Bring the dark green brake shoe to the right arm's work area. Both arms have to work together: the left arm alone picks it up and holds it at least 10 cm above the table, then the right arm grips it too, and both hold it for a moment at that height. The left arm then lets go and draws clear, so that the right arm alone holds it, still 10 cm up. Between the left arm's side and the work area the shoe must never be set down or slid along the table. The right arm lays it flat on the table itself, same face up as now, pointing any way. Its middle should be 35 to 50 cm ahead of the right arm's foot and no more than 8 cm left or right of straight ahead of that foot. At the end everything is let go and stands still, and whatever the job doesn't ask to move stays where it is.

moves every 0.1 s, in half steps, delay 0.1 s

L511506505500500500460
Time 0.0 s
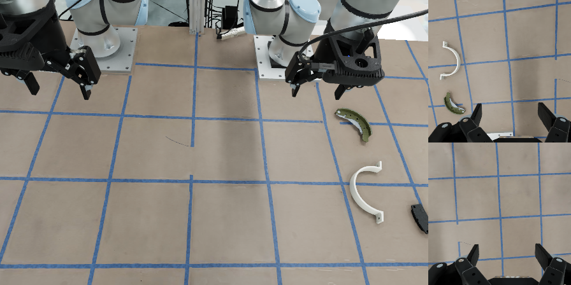C560 R435608334494599490400494504088 L559615345504600501400504508088

L520510508502500501460
L552526522504498500460
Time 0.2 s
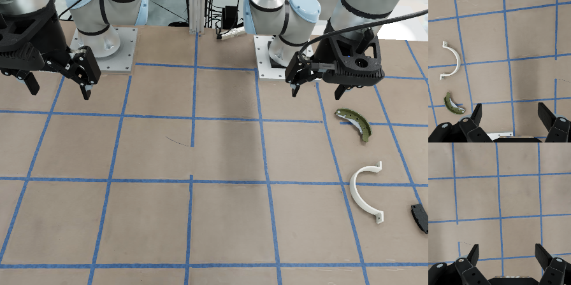C560 R435608334494599490400494504088 L559615345504600501400504508088

L578538532506498500490
L614558548510496502463
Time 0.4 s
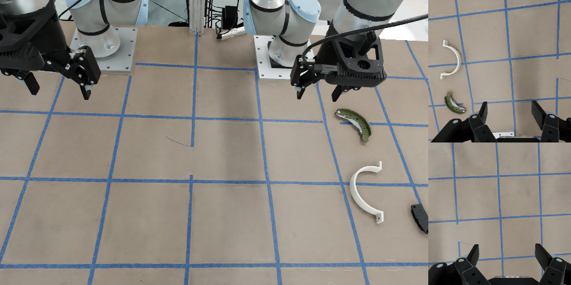C560 R435608334494599490400494504088 L562616346504600502400503508066

L646572561513494501478
L668586570514494502487
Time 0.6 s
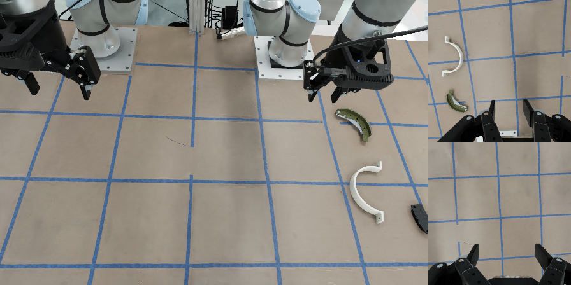C560 R435608334494599490400494504088 L568619349503600504400503507048

L681596575516494502488
L686602578516494502500
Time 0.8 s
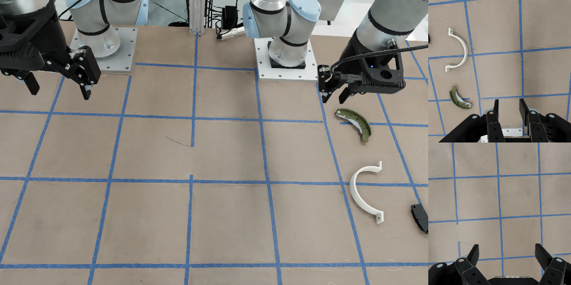C560 R435608334494599490400494504088 L578624353503600507400503506036

L688608579516494502500
L688612580516494502500
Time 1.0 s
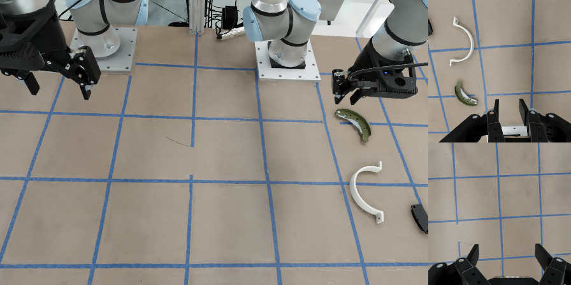C560 R435608334494599490400494504088 L589630357502599510400502505036

L686616580516494502500
L684622579516494502500
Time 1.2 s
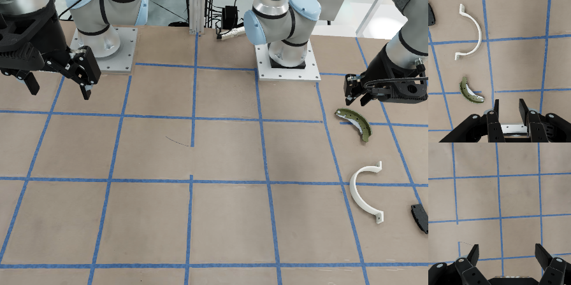C560 R435608334494599490400494504088 L600637362502599514400501504036

L682626578517494501500
L676634576517494501500
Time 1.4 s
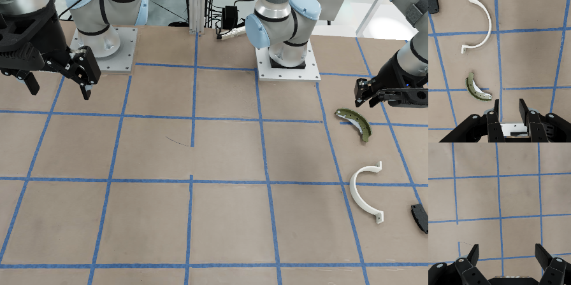C560 R435608334494599490400494504088 L612644366501599517400501503036

L674640577517494501500
L661644571517494501500
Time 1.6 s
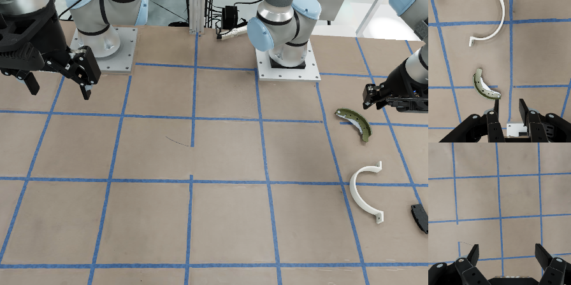C560 R435608334494599490400494504088 L622652371501598520400501501036

L650644567516494502500
L626634557514494502500
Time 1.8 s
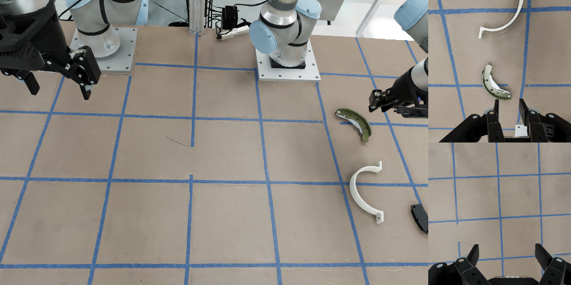C560 R435608334494599490400494504088 L633661375500597524400500500036

L606622548513494501500
L578596537511496500500
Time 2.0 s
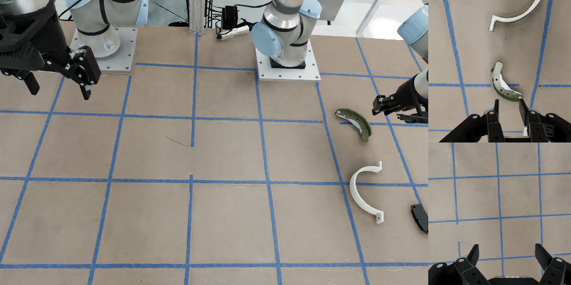C560 R435608334494599490400494504088 L641669378500596527400500499036

L556572526506498500500
L534546516
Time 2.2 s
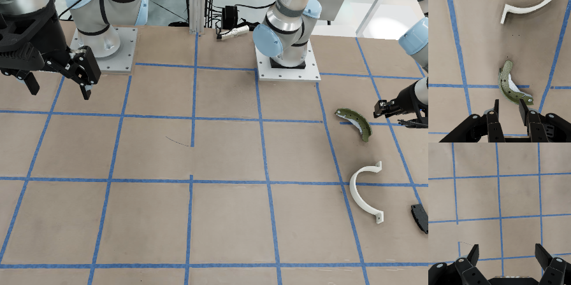C560 R435608334494599490400494504088 L646675381499596529400500498036

L520528510
L510516506
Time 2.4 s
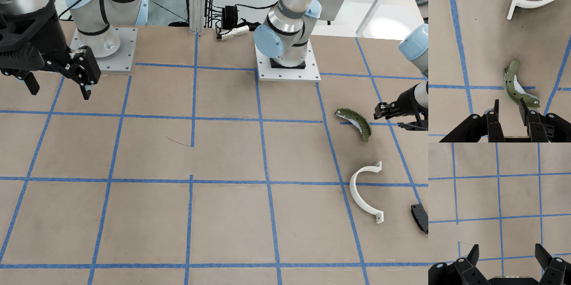C560 R435608334494599490400494504088 L648678382499595530400500498036

L505508504
L504504502
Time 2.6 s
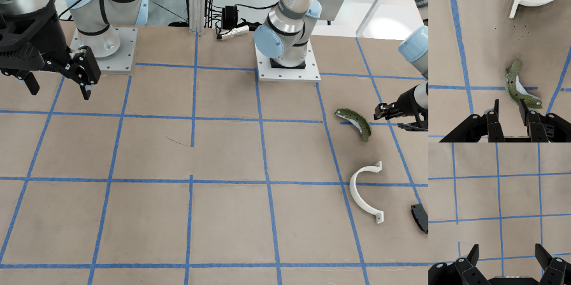C560 R435608334494599490400494504088 L649680382499595530400500498036

hold
hold
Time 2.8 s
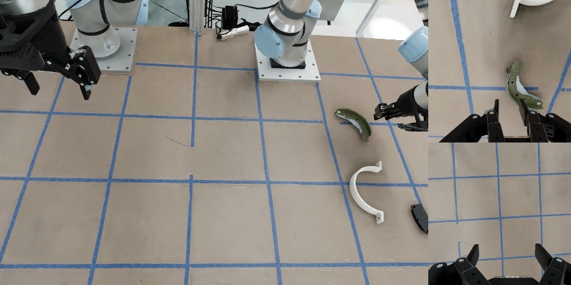C560 R435608334494599490400494504088 L649680382499595530400500498036

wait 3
L499510502
L499522502
L498552504500498500500
L498578504
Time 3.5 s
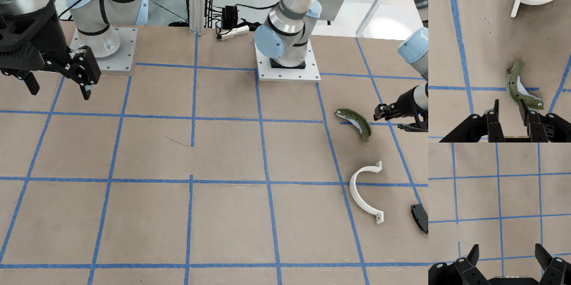C560 R435608334494599490400494504088 L650681382499595530400500498036

L498586504
L498584504
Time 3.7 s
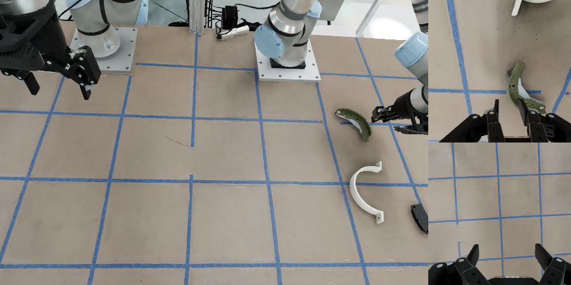C560 R435608334494599490400494504088 L650685382499595530400500497036

L499570502
L499558502
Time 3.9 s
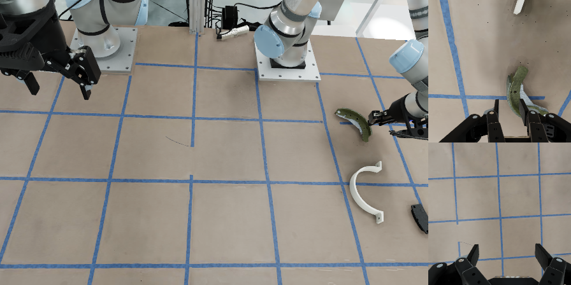C560 R435608334494599490400494504088 L650690383499595530400500497036

L497538501
L497524501
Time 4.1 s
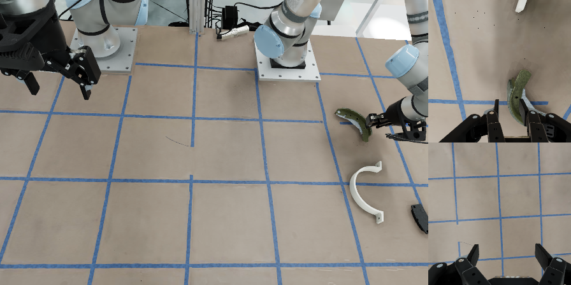C560 R435608334494599490400494504088 L650694383499595530400500497036

L498512499500498500464
L498506499500498500464
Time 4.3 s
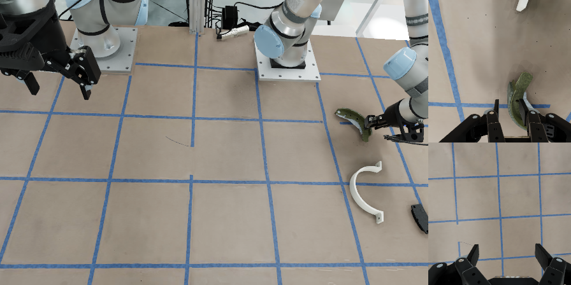C560 R435608334494599490400494504088 L650696383499595530400500497036

L498504499500498500464
hold
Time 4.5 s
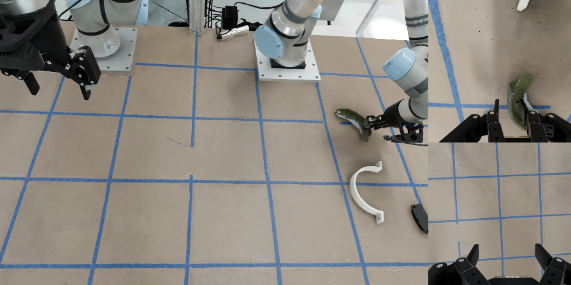C560 R435608334494599490400494504088 L650696383499595530400500497028

L498500499500500500479
L500500500500500500491
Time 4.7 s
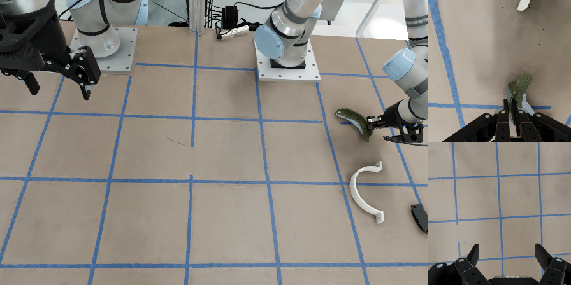C560 R435608334494599490400494504088 L650696383499595530400500496009

L500500500500500500491
L500500500500500500491
R504502502500502500460 L500488500
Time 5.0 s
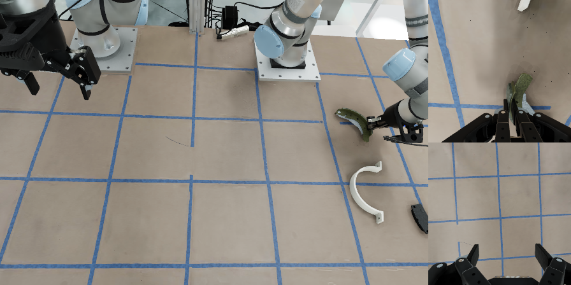C560 R435608334494599490400494504088 L650696383499595530400500496009

R507504505501504498460 L500476500
R515512511502510496460 L500442500
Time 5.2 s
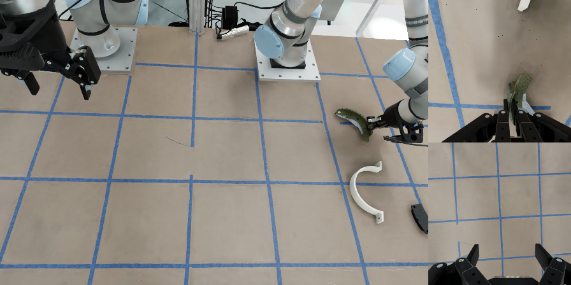C560 R435608334494599491400494505088 L649696383499595530400500496009

R525518517503514493490 L500410500
R539526527506522492463 L486368496500498500491
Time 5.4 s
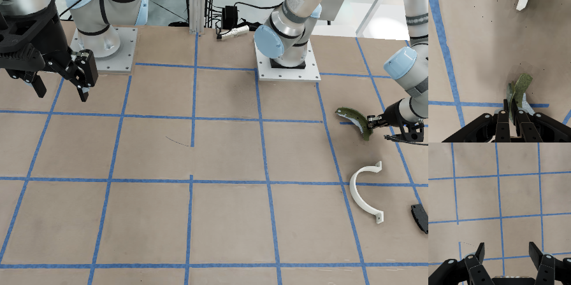C560 R436609334494599491400495506065 L649694383499595531400500496009

R549532533507528488479 L471338497498494499491
R564542544508536486488 L432328491498484499491
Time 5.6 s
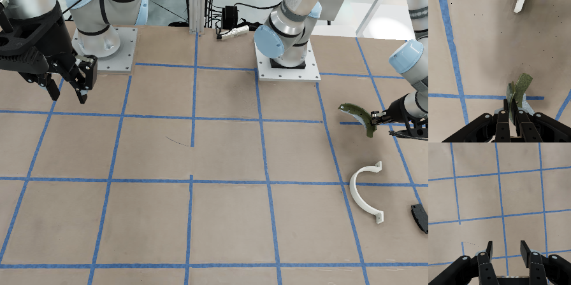C560 R438610335496600492401497510048 L649687383498595531400500496009

R575550553511542483488 L396330489496474498491
R586558560514550482500 L355356485496464498491
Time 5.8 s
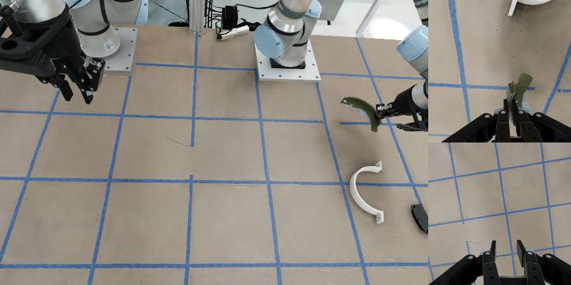C560 R441613338498600494401499517036 L646677382498595530400500493009

R592564564517554481500 L325382483494456498491
R597566569518556482500 L302414482494452498491
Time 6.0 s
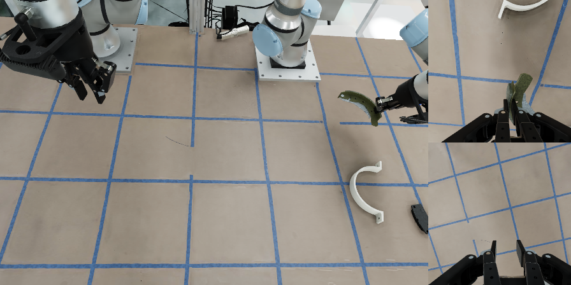C560 R446616341501600497404502527036 L638668381496596529401500486009

R601568570519558480500 L289438481496450498491
R603570571521558481500 L280462482496450498491
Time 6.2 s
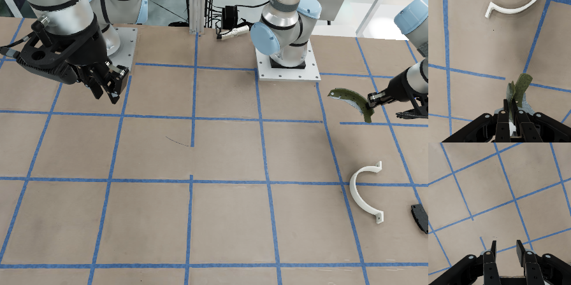C560 R452620345505600500408505538036 L627663380494596528403500476009

R603570571522558483500 L276478482498448499491
R601568570524558484500 L276488482498448499491
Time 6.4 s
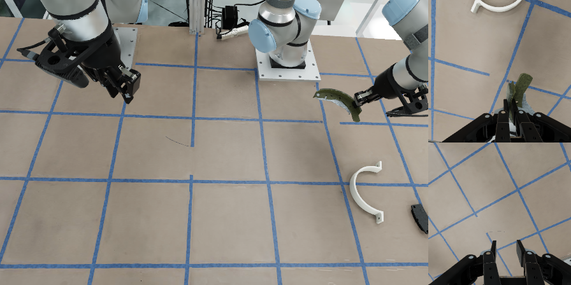C560 R458625349510599504413507549036 L614660379491596526406500466009

R599566569523556486500 L274492481499448502491
R592562564523554486500 L273494483499448502491
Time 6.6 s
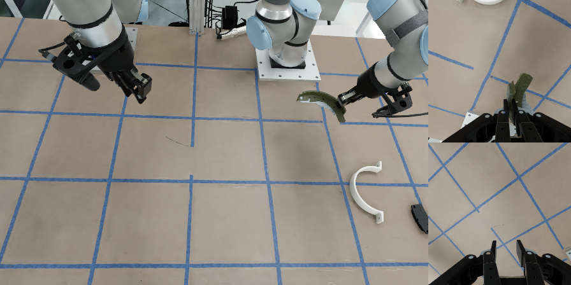C560 R464629354514599507420507560036 L600659377489596524410500456009

R586560560522550488500 L273496483501448503491
R575552553522544490500 L271496483501448503491
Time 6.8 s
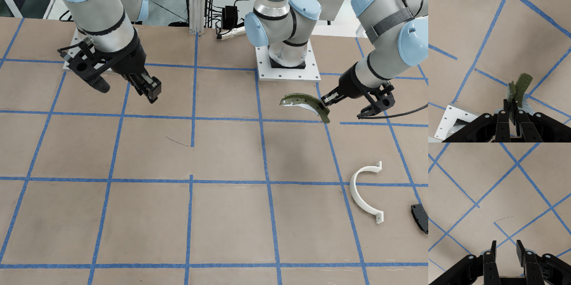C560 R470633357518598510428506569036 L587659376486596523416500446009

R567548547519538491500 L272496481501448503491
R556540538518530494500 L272496481501450503491
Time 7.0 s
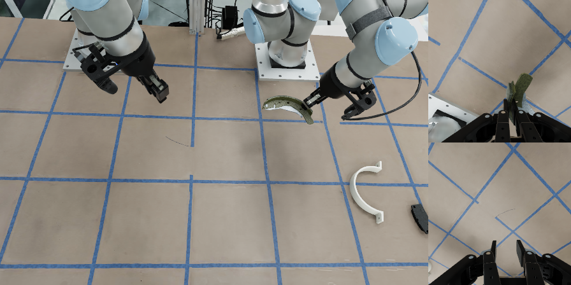C560 R475636361521597513435504576036 L573659375483596521422500437009

R547534533515526495500 L271498483503450503491
R535524525510518496500 L274496481503452503491
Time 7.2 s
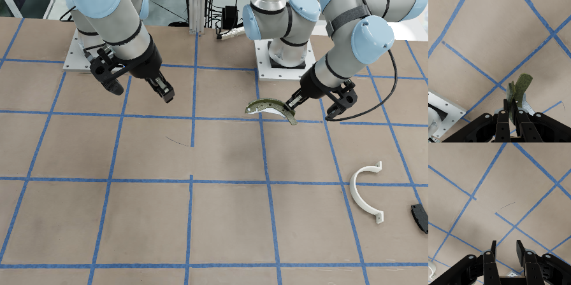C560 R478638363523596515440502580036 L559659374480596519429500429009

R526518520508514497500 L272496481503454503491
R517512511505508498500 L283496481503464503491
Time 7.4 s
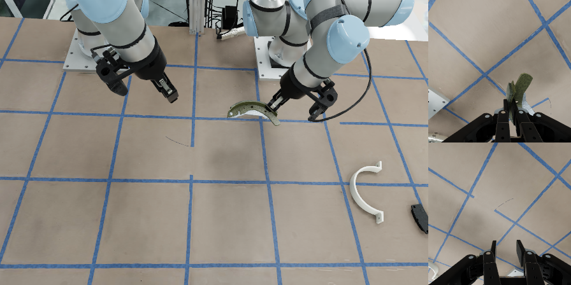C560 R480640365525596516444501583036 L546659373478596518437500422009

R510508506 L291496482503474503491
R505504504 L318496485501484503491
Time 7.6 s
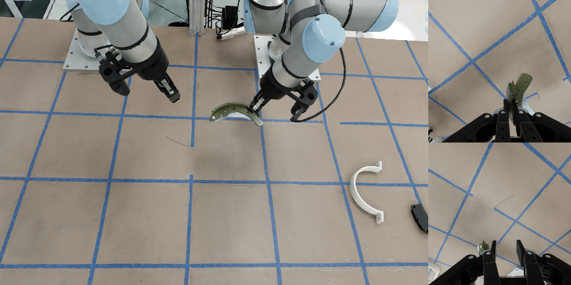C560 R482641366526595517446500584036 L533659371476596517444500417009

R503502503 L340496488501490503491
L378496490
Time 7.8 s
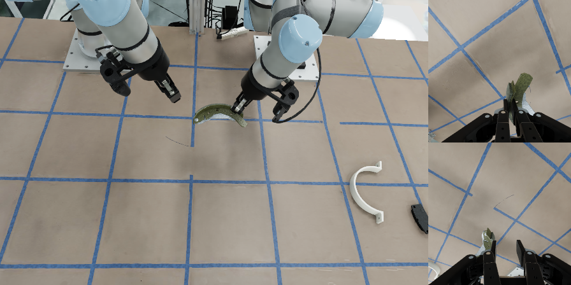C560 R482641366526595517446500584036 L521659370474595516447500415009

L408496492
L441494495
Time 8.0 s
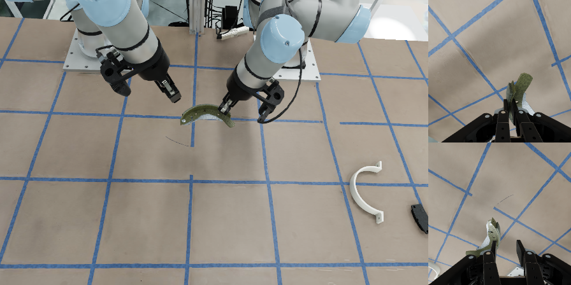C560 R482641366526595517446500584036 L513659370474595516449500414009

L465494496
L482494497
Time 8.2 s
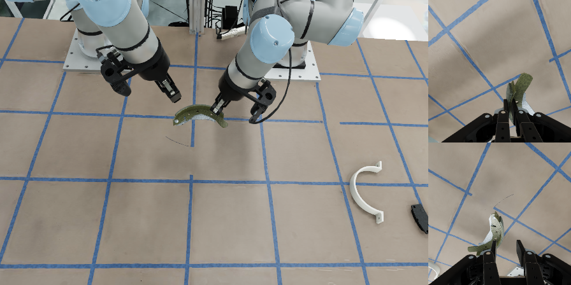C560 R482641366526595517446500584036 L509659370474595516449500414009

L490496498
L494496498
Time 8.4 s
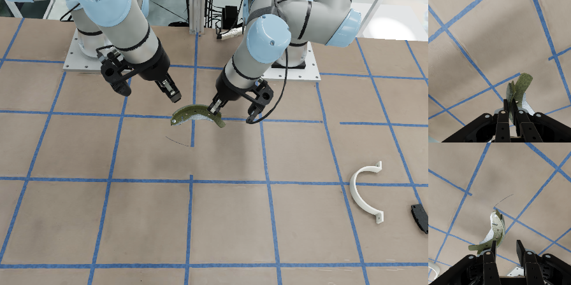C560 R482641366526595517446500584036 L508659370474595516449500414009

L496496498
hold
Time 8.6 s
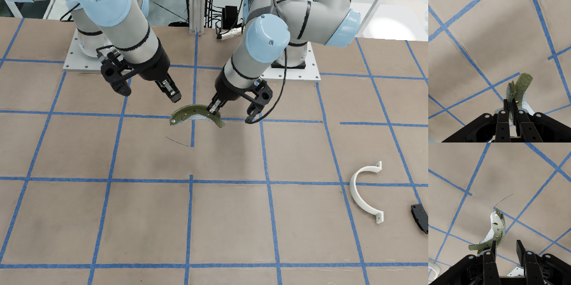C560 R482641366526595517446500584036 L507659369473595516449500414009

hold
hold
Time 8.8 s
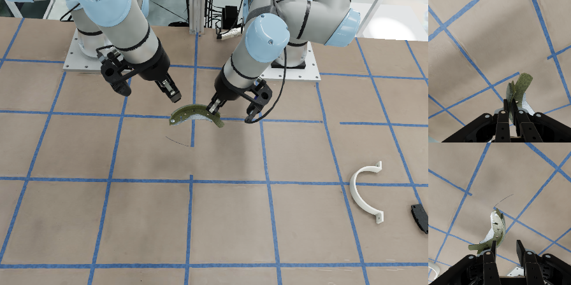C560 R482641366526595517446500584036 L507659369473595516449500414009

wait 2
R504512502
R507526503
R517558507
R525588513
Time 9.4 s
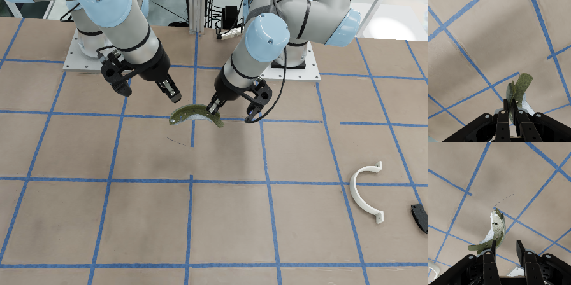C560 R482642366526595517446500584036 L507659369473595516449500414009

R526598515
R526596515
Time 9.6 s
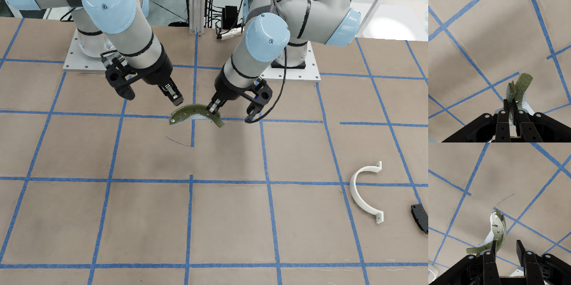C560 R484647367526595517446500584036 L507659369473595516449500414009

R522580514
R519566512
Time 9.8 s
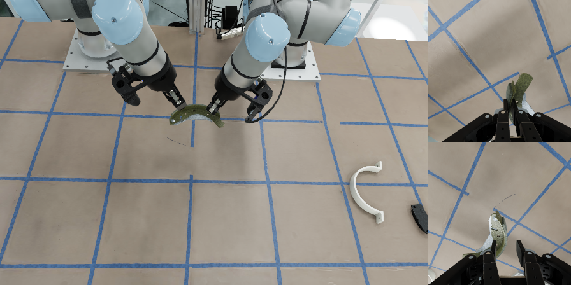C560 R485653368526595517446500584036 L507659369473595516449500414009

R512544507
R508528506
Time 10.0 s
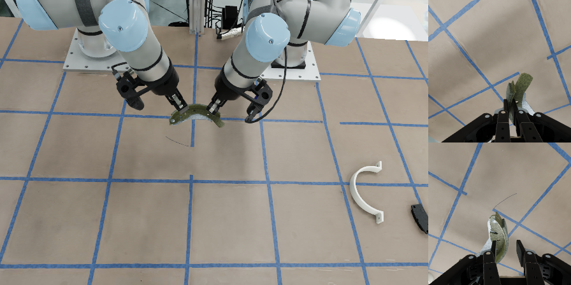C560 R486657368526595517446500584036 L507659369473595516449500414009

R506516502499500502464
R504508502499500502464
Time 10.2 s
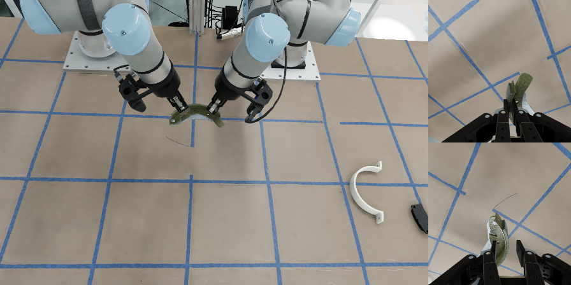C560 R487658369526595517446500584036 L507659369473595516449500414009

R502506501499500502464
R500504500
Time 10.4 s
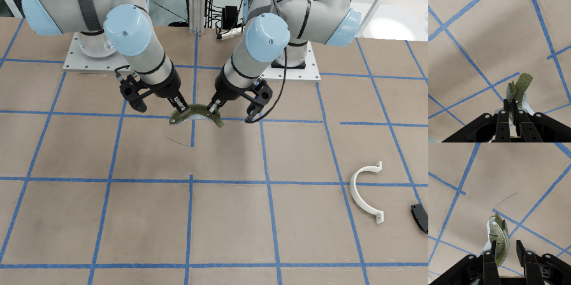C560 R487659369526595517446500584028 L507659369473595516449500414009

R500502500500502500479
R499502502502500501489
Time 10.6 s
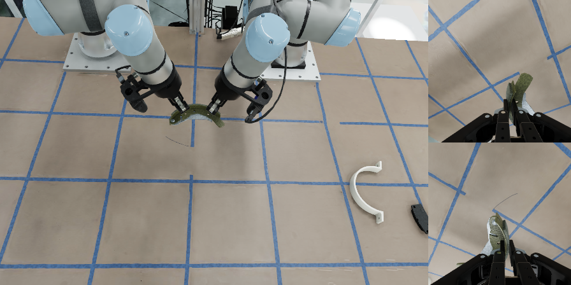C560 R487659369525595516446500584011 L507659369473595516449500414009

R499500502502500501489
R499500502502500501489
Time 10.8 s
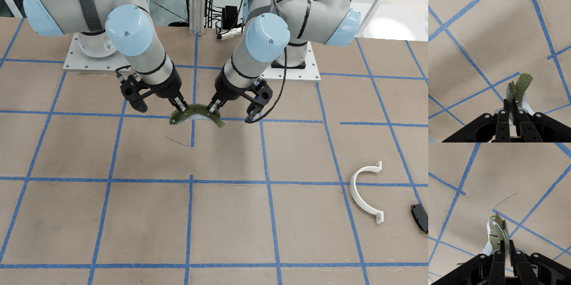C560 R487659369525595517446500584011 L507659369474595516449500414009

hold
hold
hold
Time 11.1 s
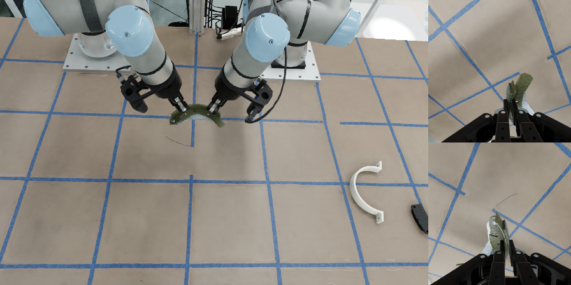C560 R487659369525595517446499584011 L507659369473595516449500414009

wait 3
L501500498500500500527
L501500498500500500527
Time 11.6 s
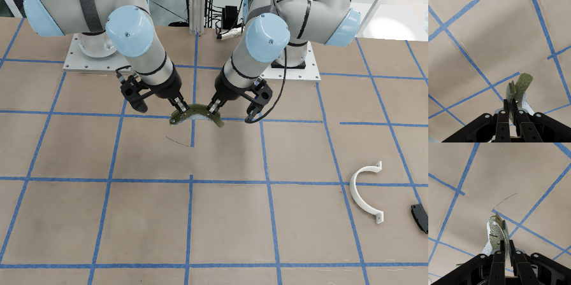C560 R487659369525595517446499584011 L507659369473595516449500414009

L501500498500500500527
L501498498500500500527
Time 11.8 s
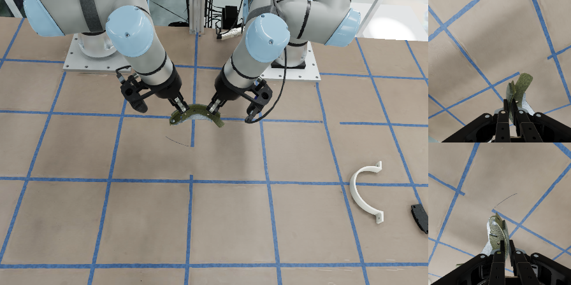C560 R487660369525595517446499584011 L507659369473595516449500414015

L504490500501500498515
L507482499
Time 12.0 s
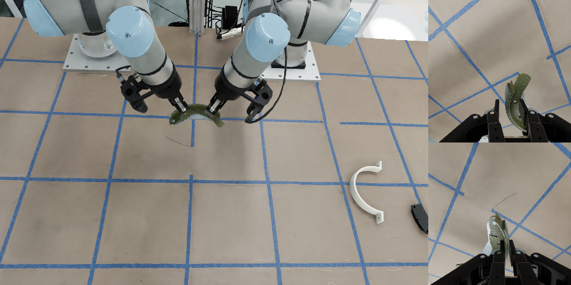C560 R487660369525595517446499584011 L507659369473595516449500414035

R501496498 L516454494
R502496496 L522426490
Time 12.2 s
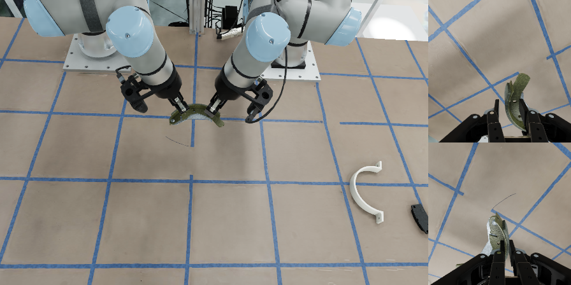C560 R487660369525595517446499584011 L507658369474595516449500414035

R499498497 L541390485
L560364482
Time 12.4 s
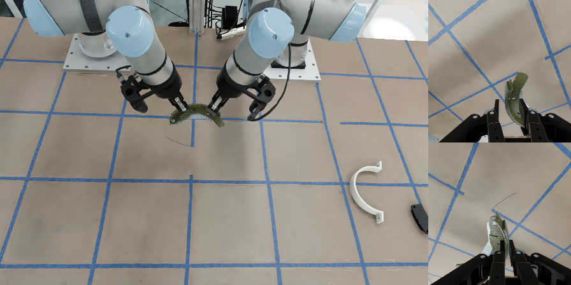C560 R487659369525595517446499584011 L509654368474595516449500414035

R487500499 L591352484500502500540
R477500499 L618350488500502500540
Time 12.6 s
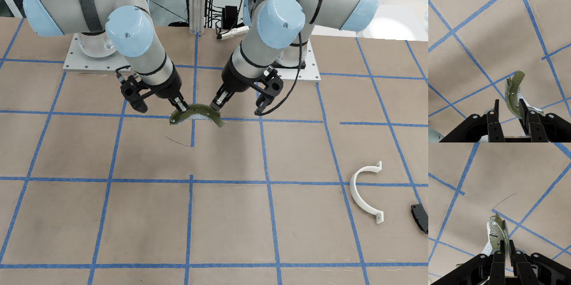C560 R487659369525595517446499584011 L512646367474595516449500414035

R442500500 L632364494500502500540
R410502502 L642378498500500500540
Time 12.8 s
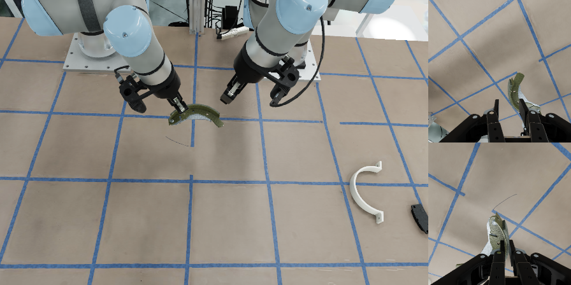C560 R486659369525595517446499584011 L518637366474595516449500414043

R367502503 L631400503500500500538
R332502503 L618416504500500500523
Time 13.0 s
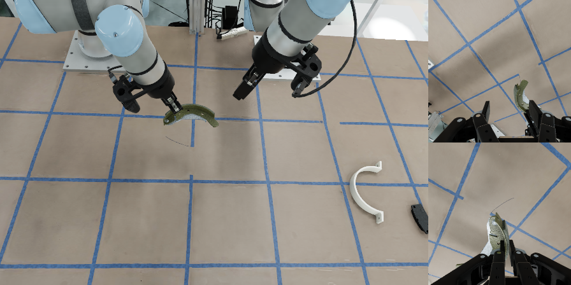C560 R481659369525595517446499584011 L527630365474595516449500414071

R304502503 L589438505500500500513
R286502504 L568454504500500500513
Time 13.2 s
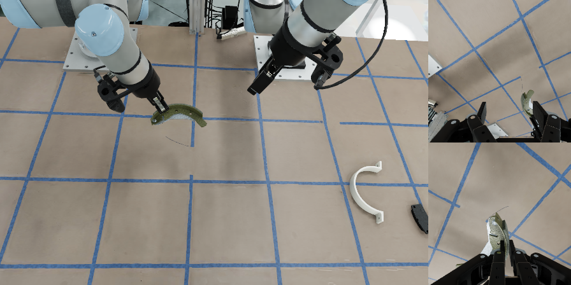C560 R472659368525595517446499584011 L534624365474595516449500414082

R277504505 L542472502
R274506506 L525484502
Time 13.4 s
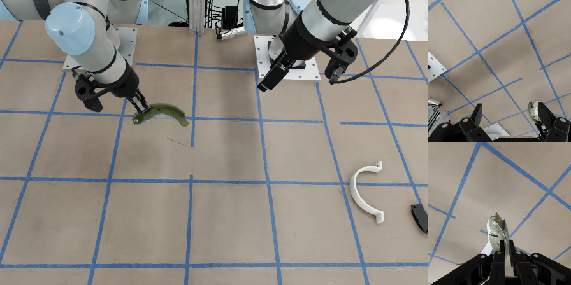C560 R459659368525595517446499584011 L538621365474595516449500414088

R273512505 L514492504
R273520505 L507496503
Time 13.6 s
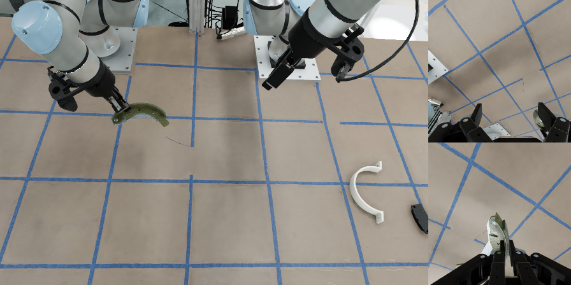C560 R445659368525595517446499584011 L540620365474595516449500414088

R274534506 L503498503
R276548506
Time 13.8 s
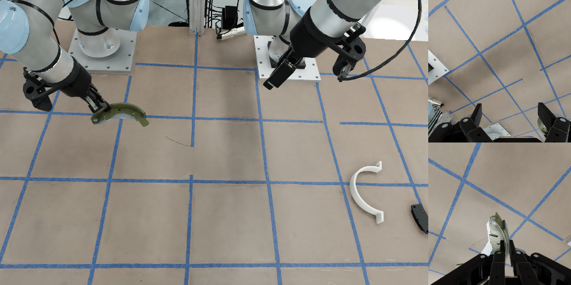C560 R432660368525595517446499584011 L541620366474595516449500414088

R289572507
R302594506
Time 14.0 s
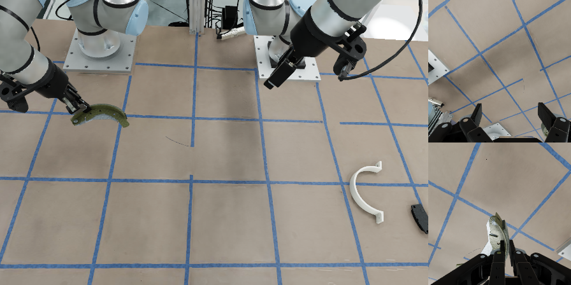C560 R418662368525595517446499584011 L541620366474595516449500414088

R335624507
R367646507
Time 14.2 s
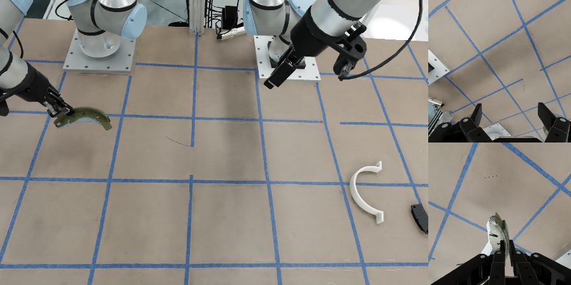C560 R406667368525595517446499584011 L541620366474595516449500414088

R409648505
R443644507
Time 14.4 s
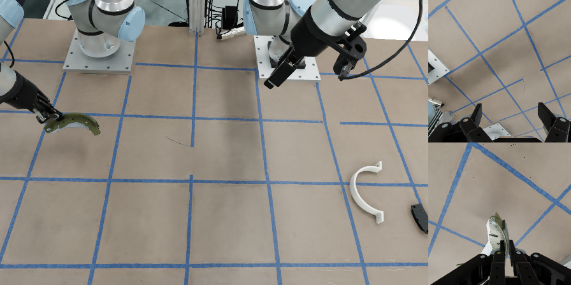C560 R397676368525595517446499584011 L541620366474595516449500414088

R470620505
R487598505
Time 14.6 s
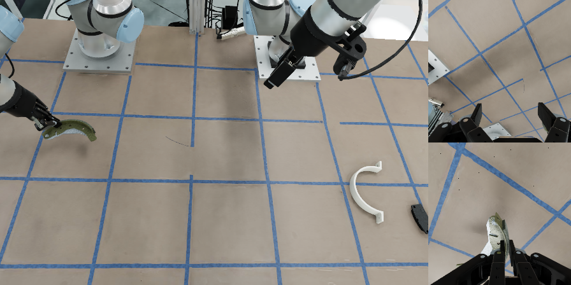C560 R393684368525595517446499584011 L541620366474595516449500414088

R494574504
R498556504
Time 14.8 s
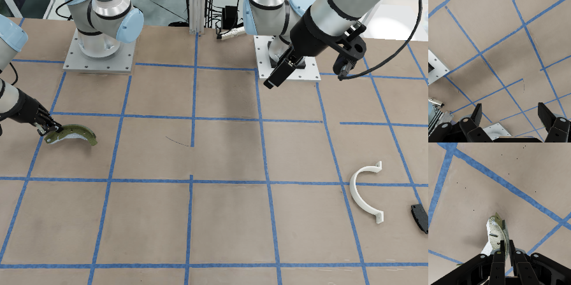C560 R392690368525595517446499584011 L541620366474595516449500414088

R500538504
R500524504
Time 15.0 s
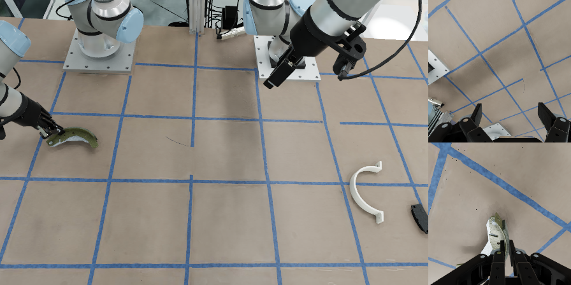C560 R392694368525595517446499584011 L541620366474595516449500414088

R500516504
R500510504
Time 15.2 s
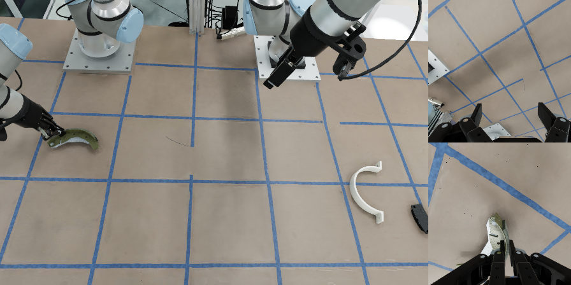C560 R392695368525595517446499584011 L541620366474595516449500414088

R501506503
R501504503
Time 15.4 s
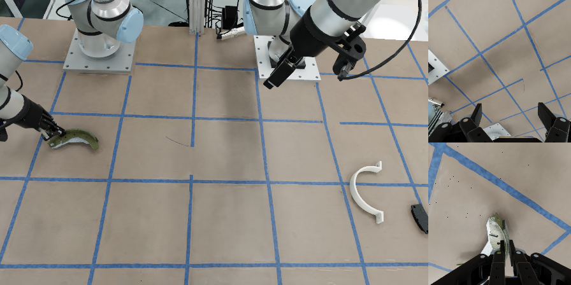C560 R392696369525595517446499584011 L541620366474595516449500414088

hold
hold
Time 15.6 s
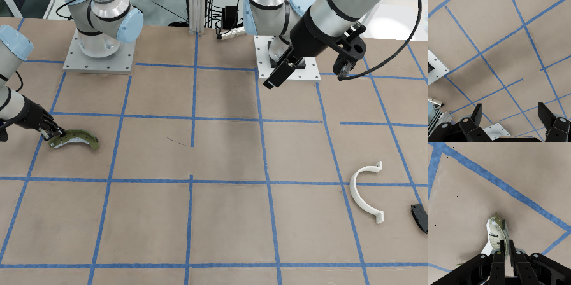C560 R392696369525595517446499584011 L541620366474595516449500414088

hold
R501500503500500500525
R501500503500500500525
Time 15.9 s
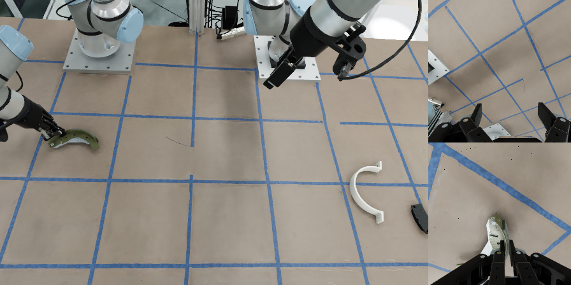C560 R392696369525595517446499584011 L541620366474595516449500414088

R501500503500500500525
R501500503500500500525
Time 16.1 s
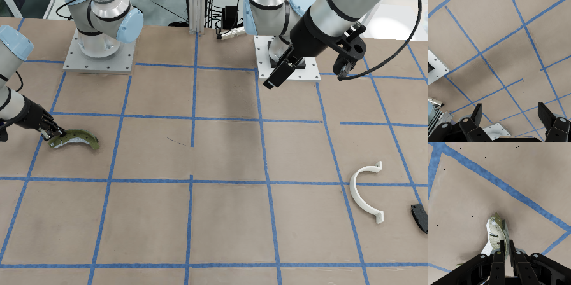C560 R392696369525595517446499584016 L541620366474595516449500414088

R500488500500500500515
R498478499
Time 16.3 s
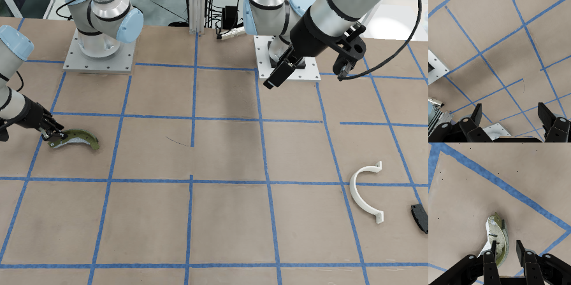C560 R392696369525595517446499584036 L541620366474595516449500414088

R499444497500500500540
R495412496498500499540
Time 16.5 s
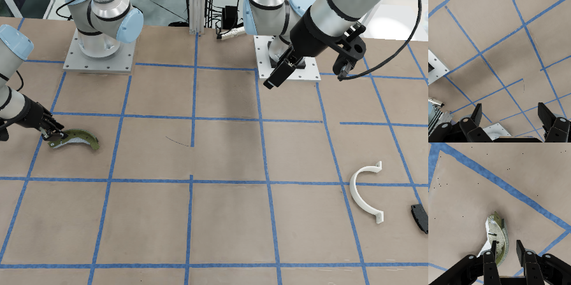C560 R392696369525595517446499584036 L541620366474595516449500414088

R493378495498500499540
R493352495498500499540
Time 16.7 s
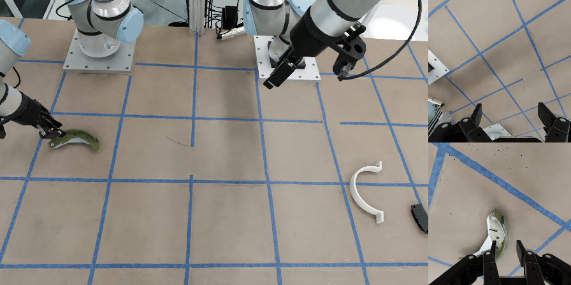C560 R392691369525595517446499584044 L541620366474595516449500414088

R493350495500500500537
R495356496500500500521
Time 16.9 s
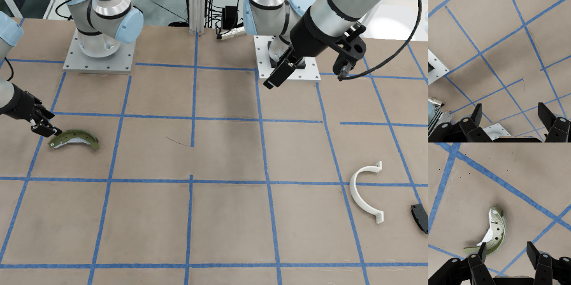C560 R391683369526595517446500584072 L541620366474595516449500414088

R497386497500500500512
R497412497500500500512
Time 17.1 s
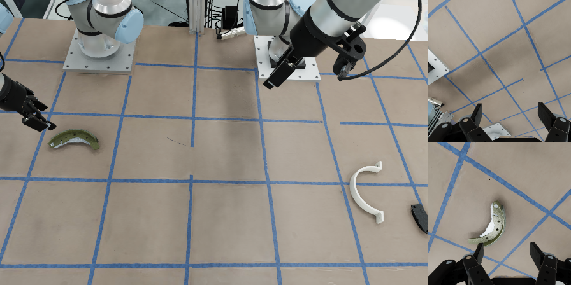C560 R391674368526595517446500584082 L541620366474595516449500414088

R498442499
R498464499
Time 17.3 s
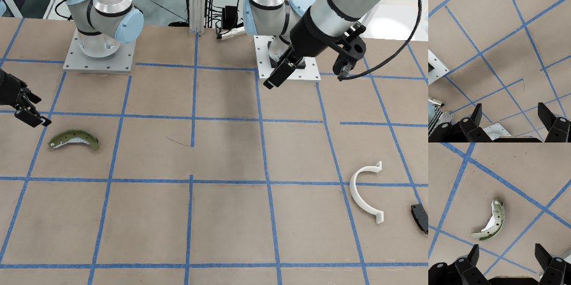C560 R391669368526595517446499584088 L541620366474595516449500414088

R498478499
R498488499
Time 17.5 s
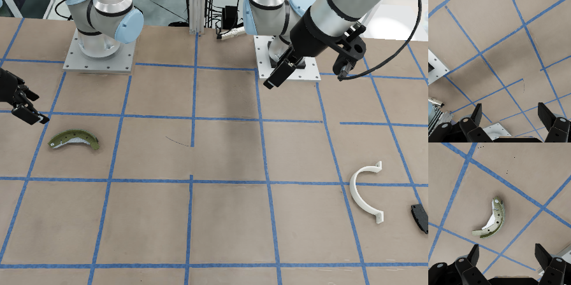C560 R391667368526595517446499584088 L541620366474595516449500414088

R498492499
R500494500
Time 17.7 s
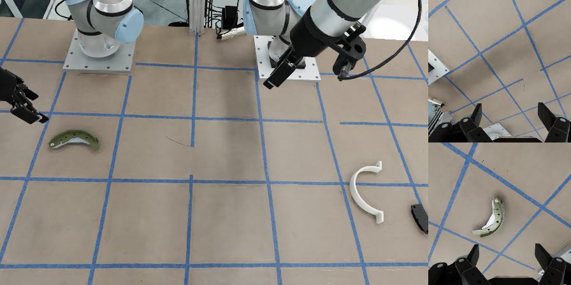C560 R391666368526595517446499584088 L541620366474595516449500414088

R500498500
hold
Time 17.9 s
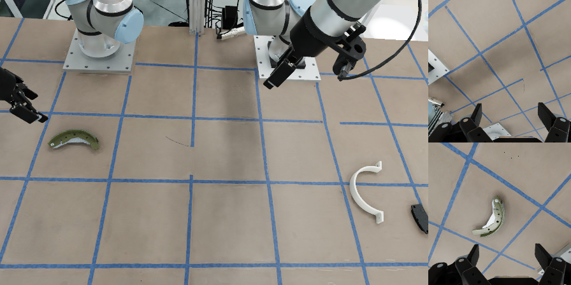C560 R390665368526595517446500584088 L541620366474595516449500414088

hold
hold
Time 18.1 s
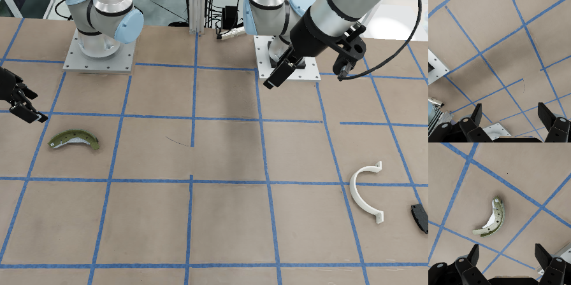C560 R390665368526595517446500584088 L541620366474595516449500414088

hold
hold
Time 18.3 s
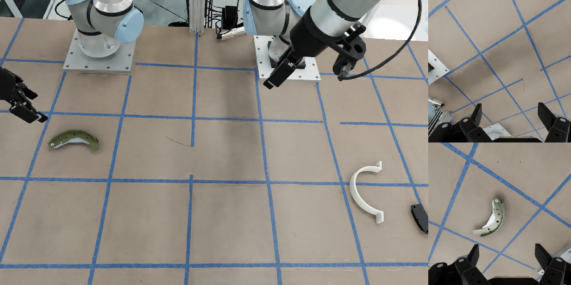C560 R390665368526595517446500584088 L541620366474595516449500414088

hold
hold
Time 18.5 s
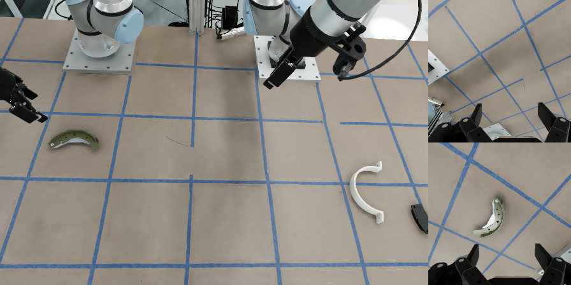C560 R390665368526595517446500584088 L541620366474595516449500414088

hold
hold
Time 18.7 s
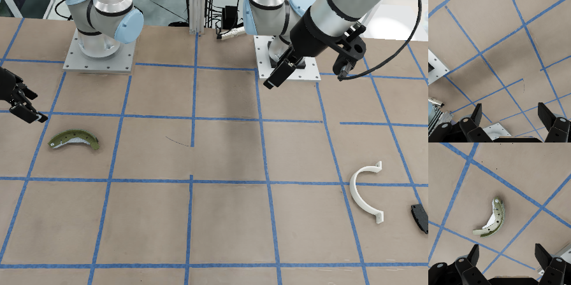C560 R390665368526595517446500584088 L541620366474595516449500414088

hold
hold
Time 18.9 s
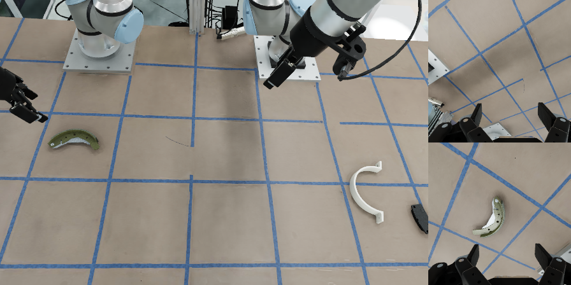C560 R390665368526595517446500584088 L541620366474595516449500414088

hold
hold
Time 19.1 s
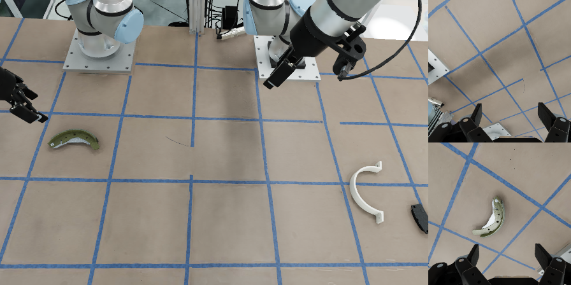C560 R390665368526595517446500584088 L541620366474595516449500414088

done
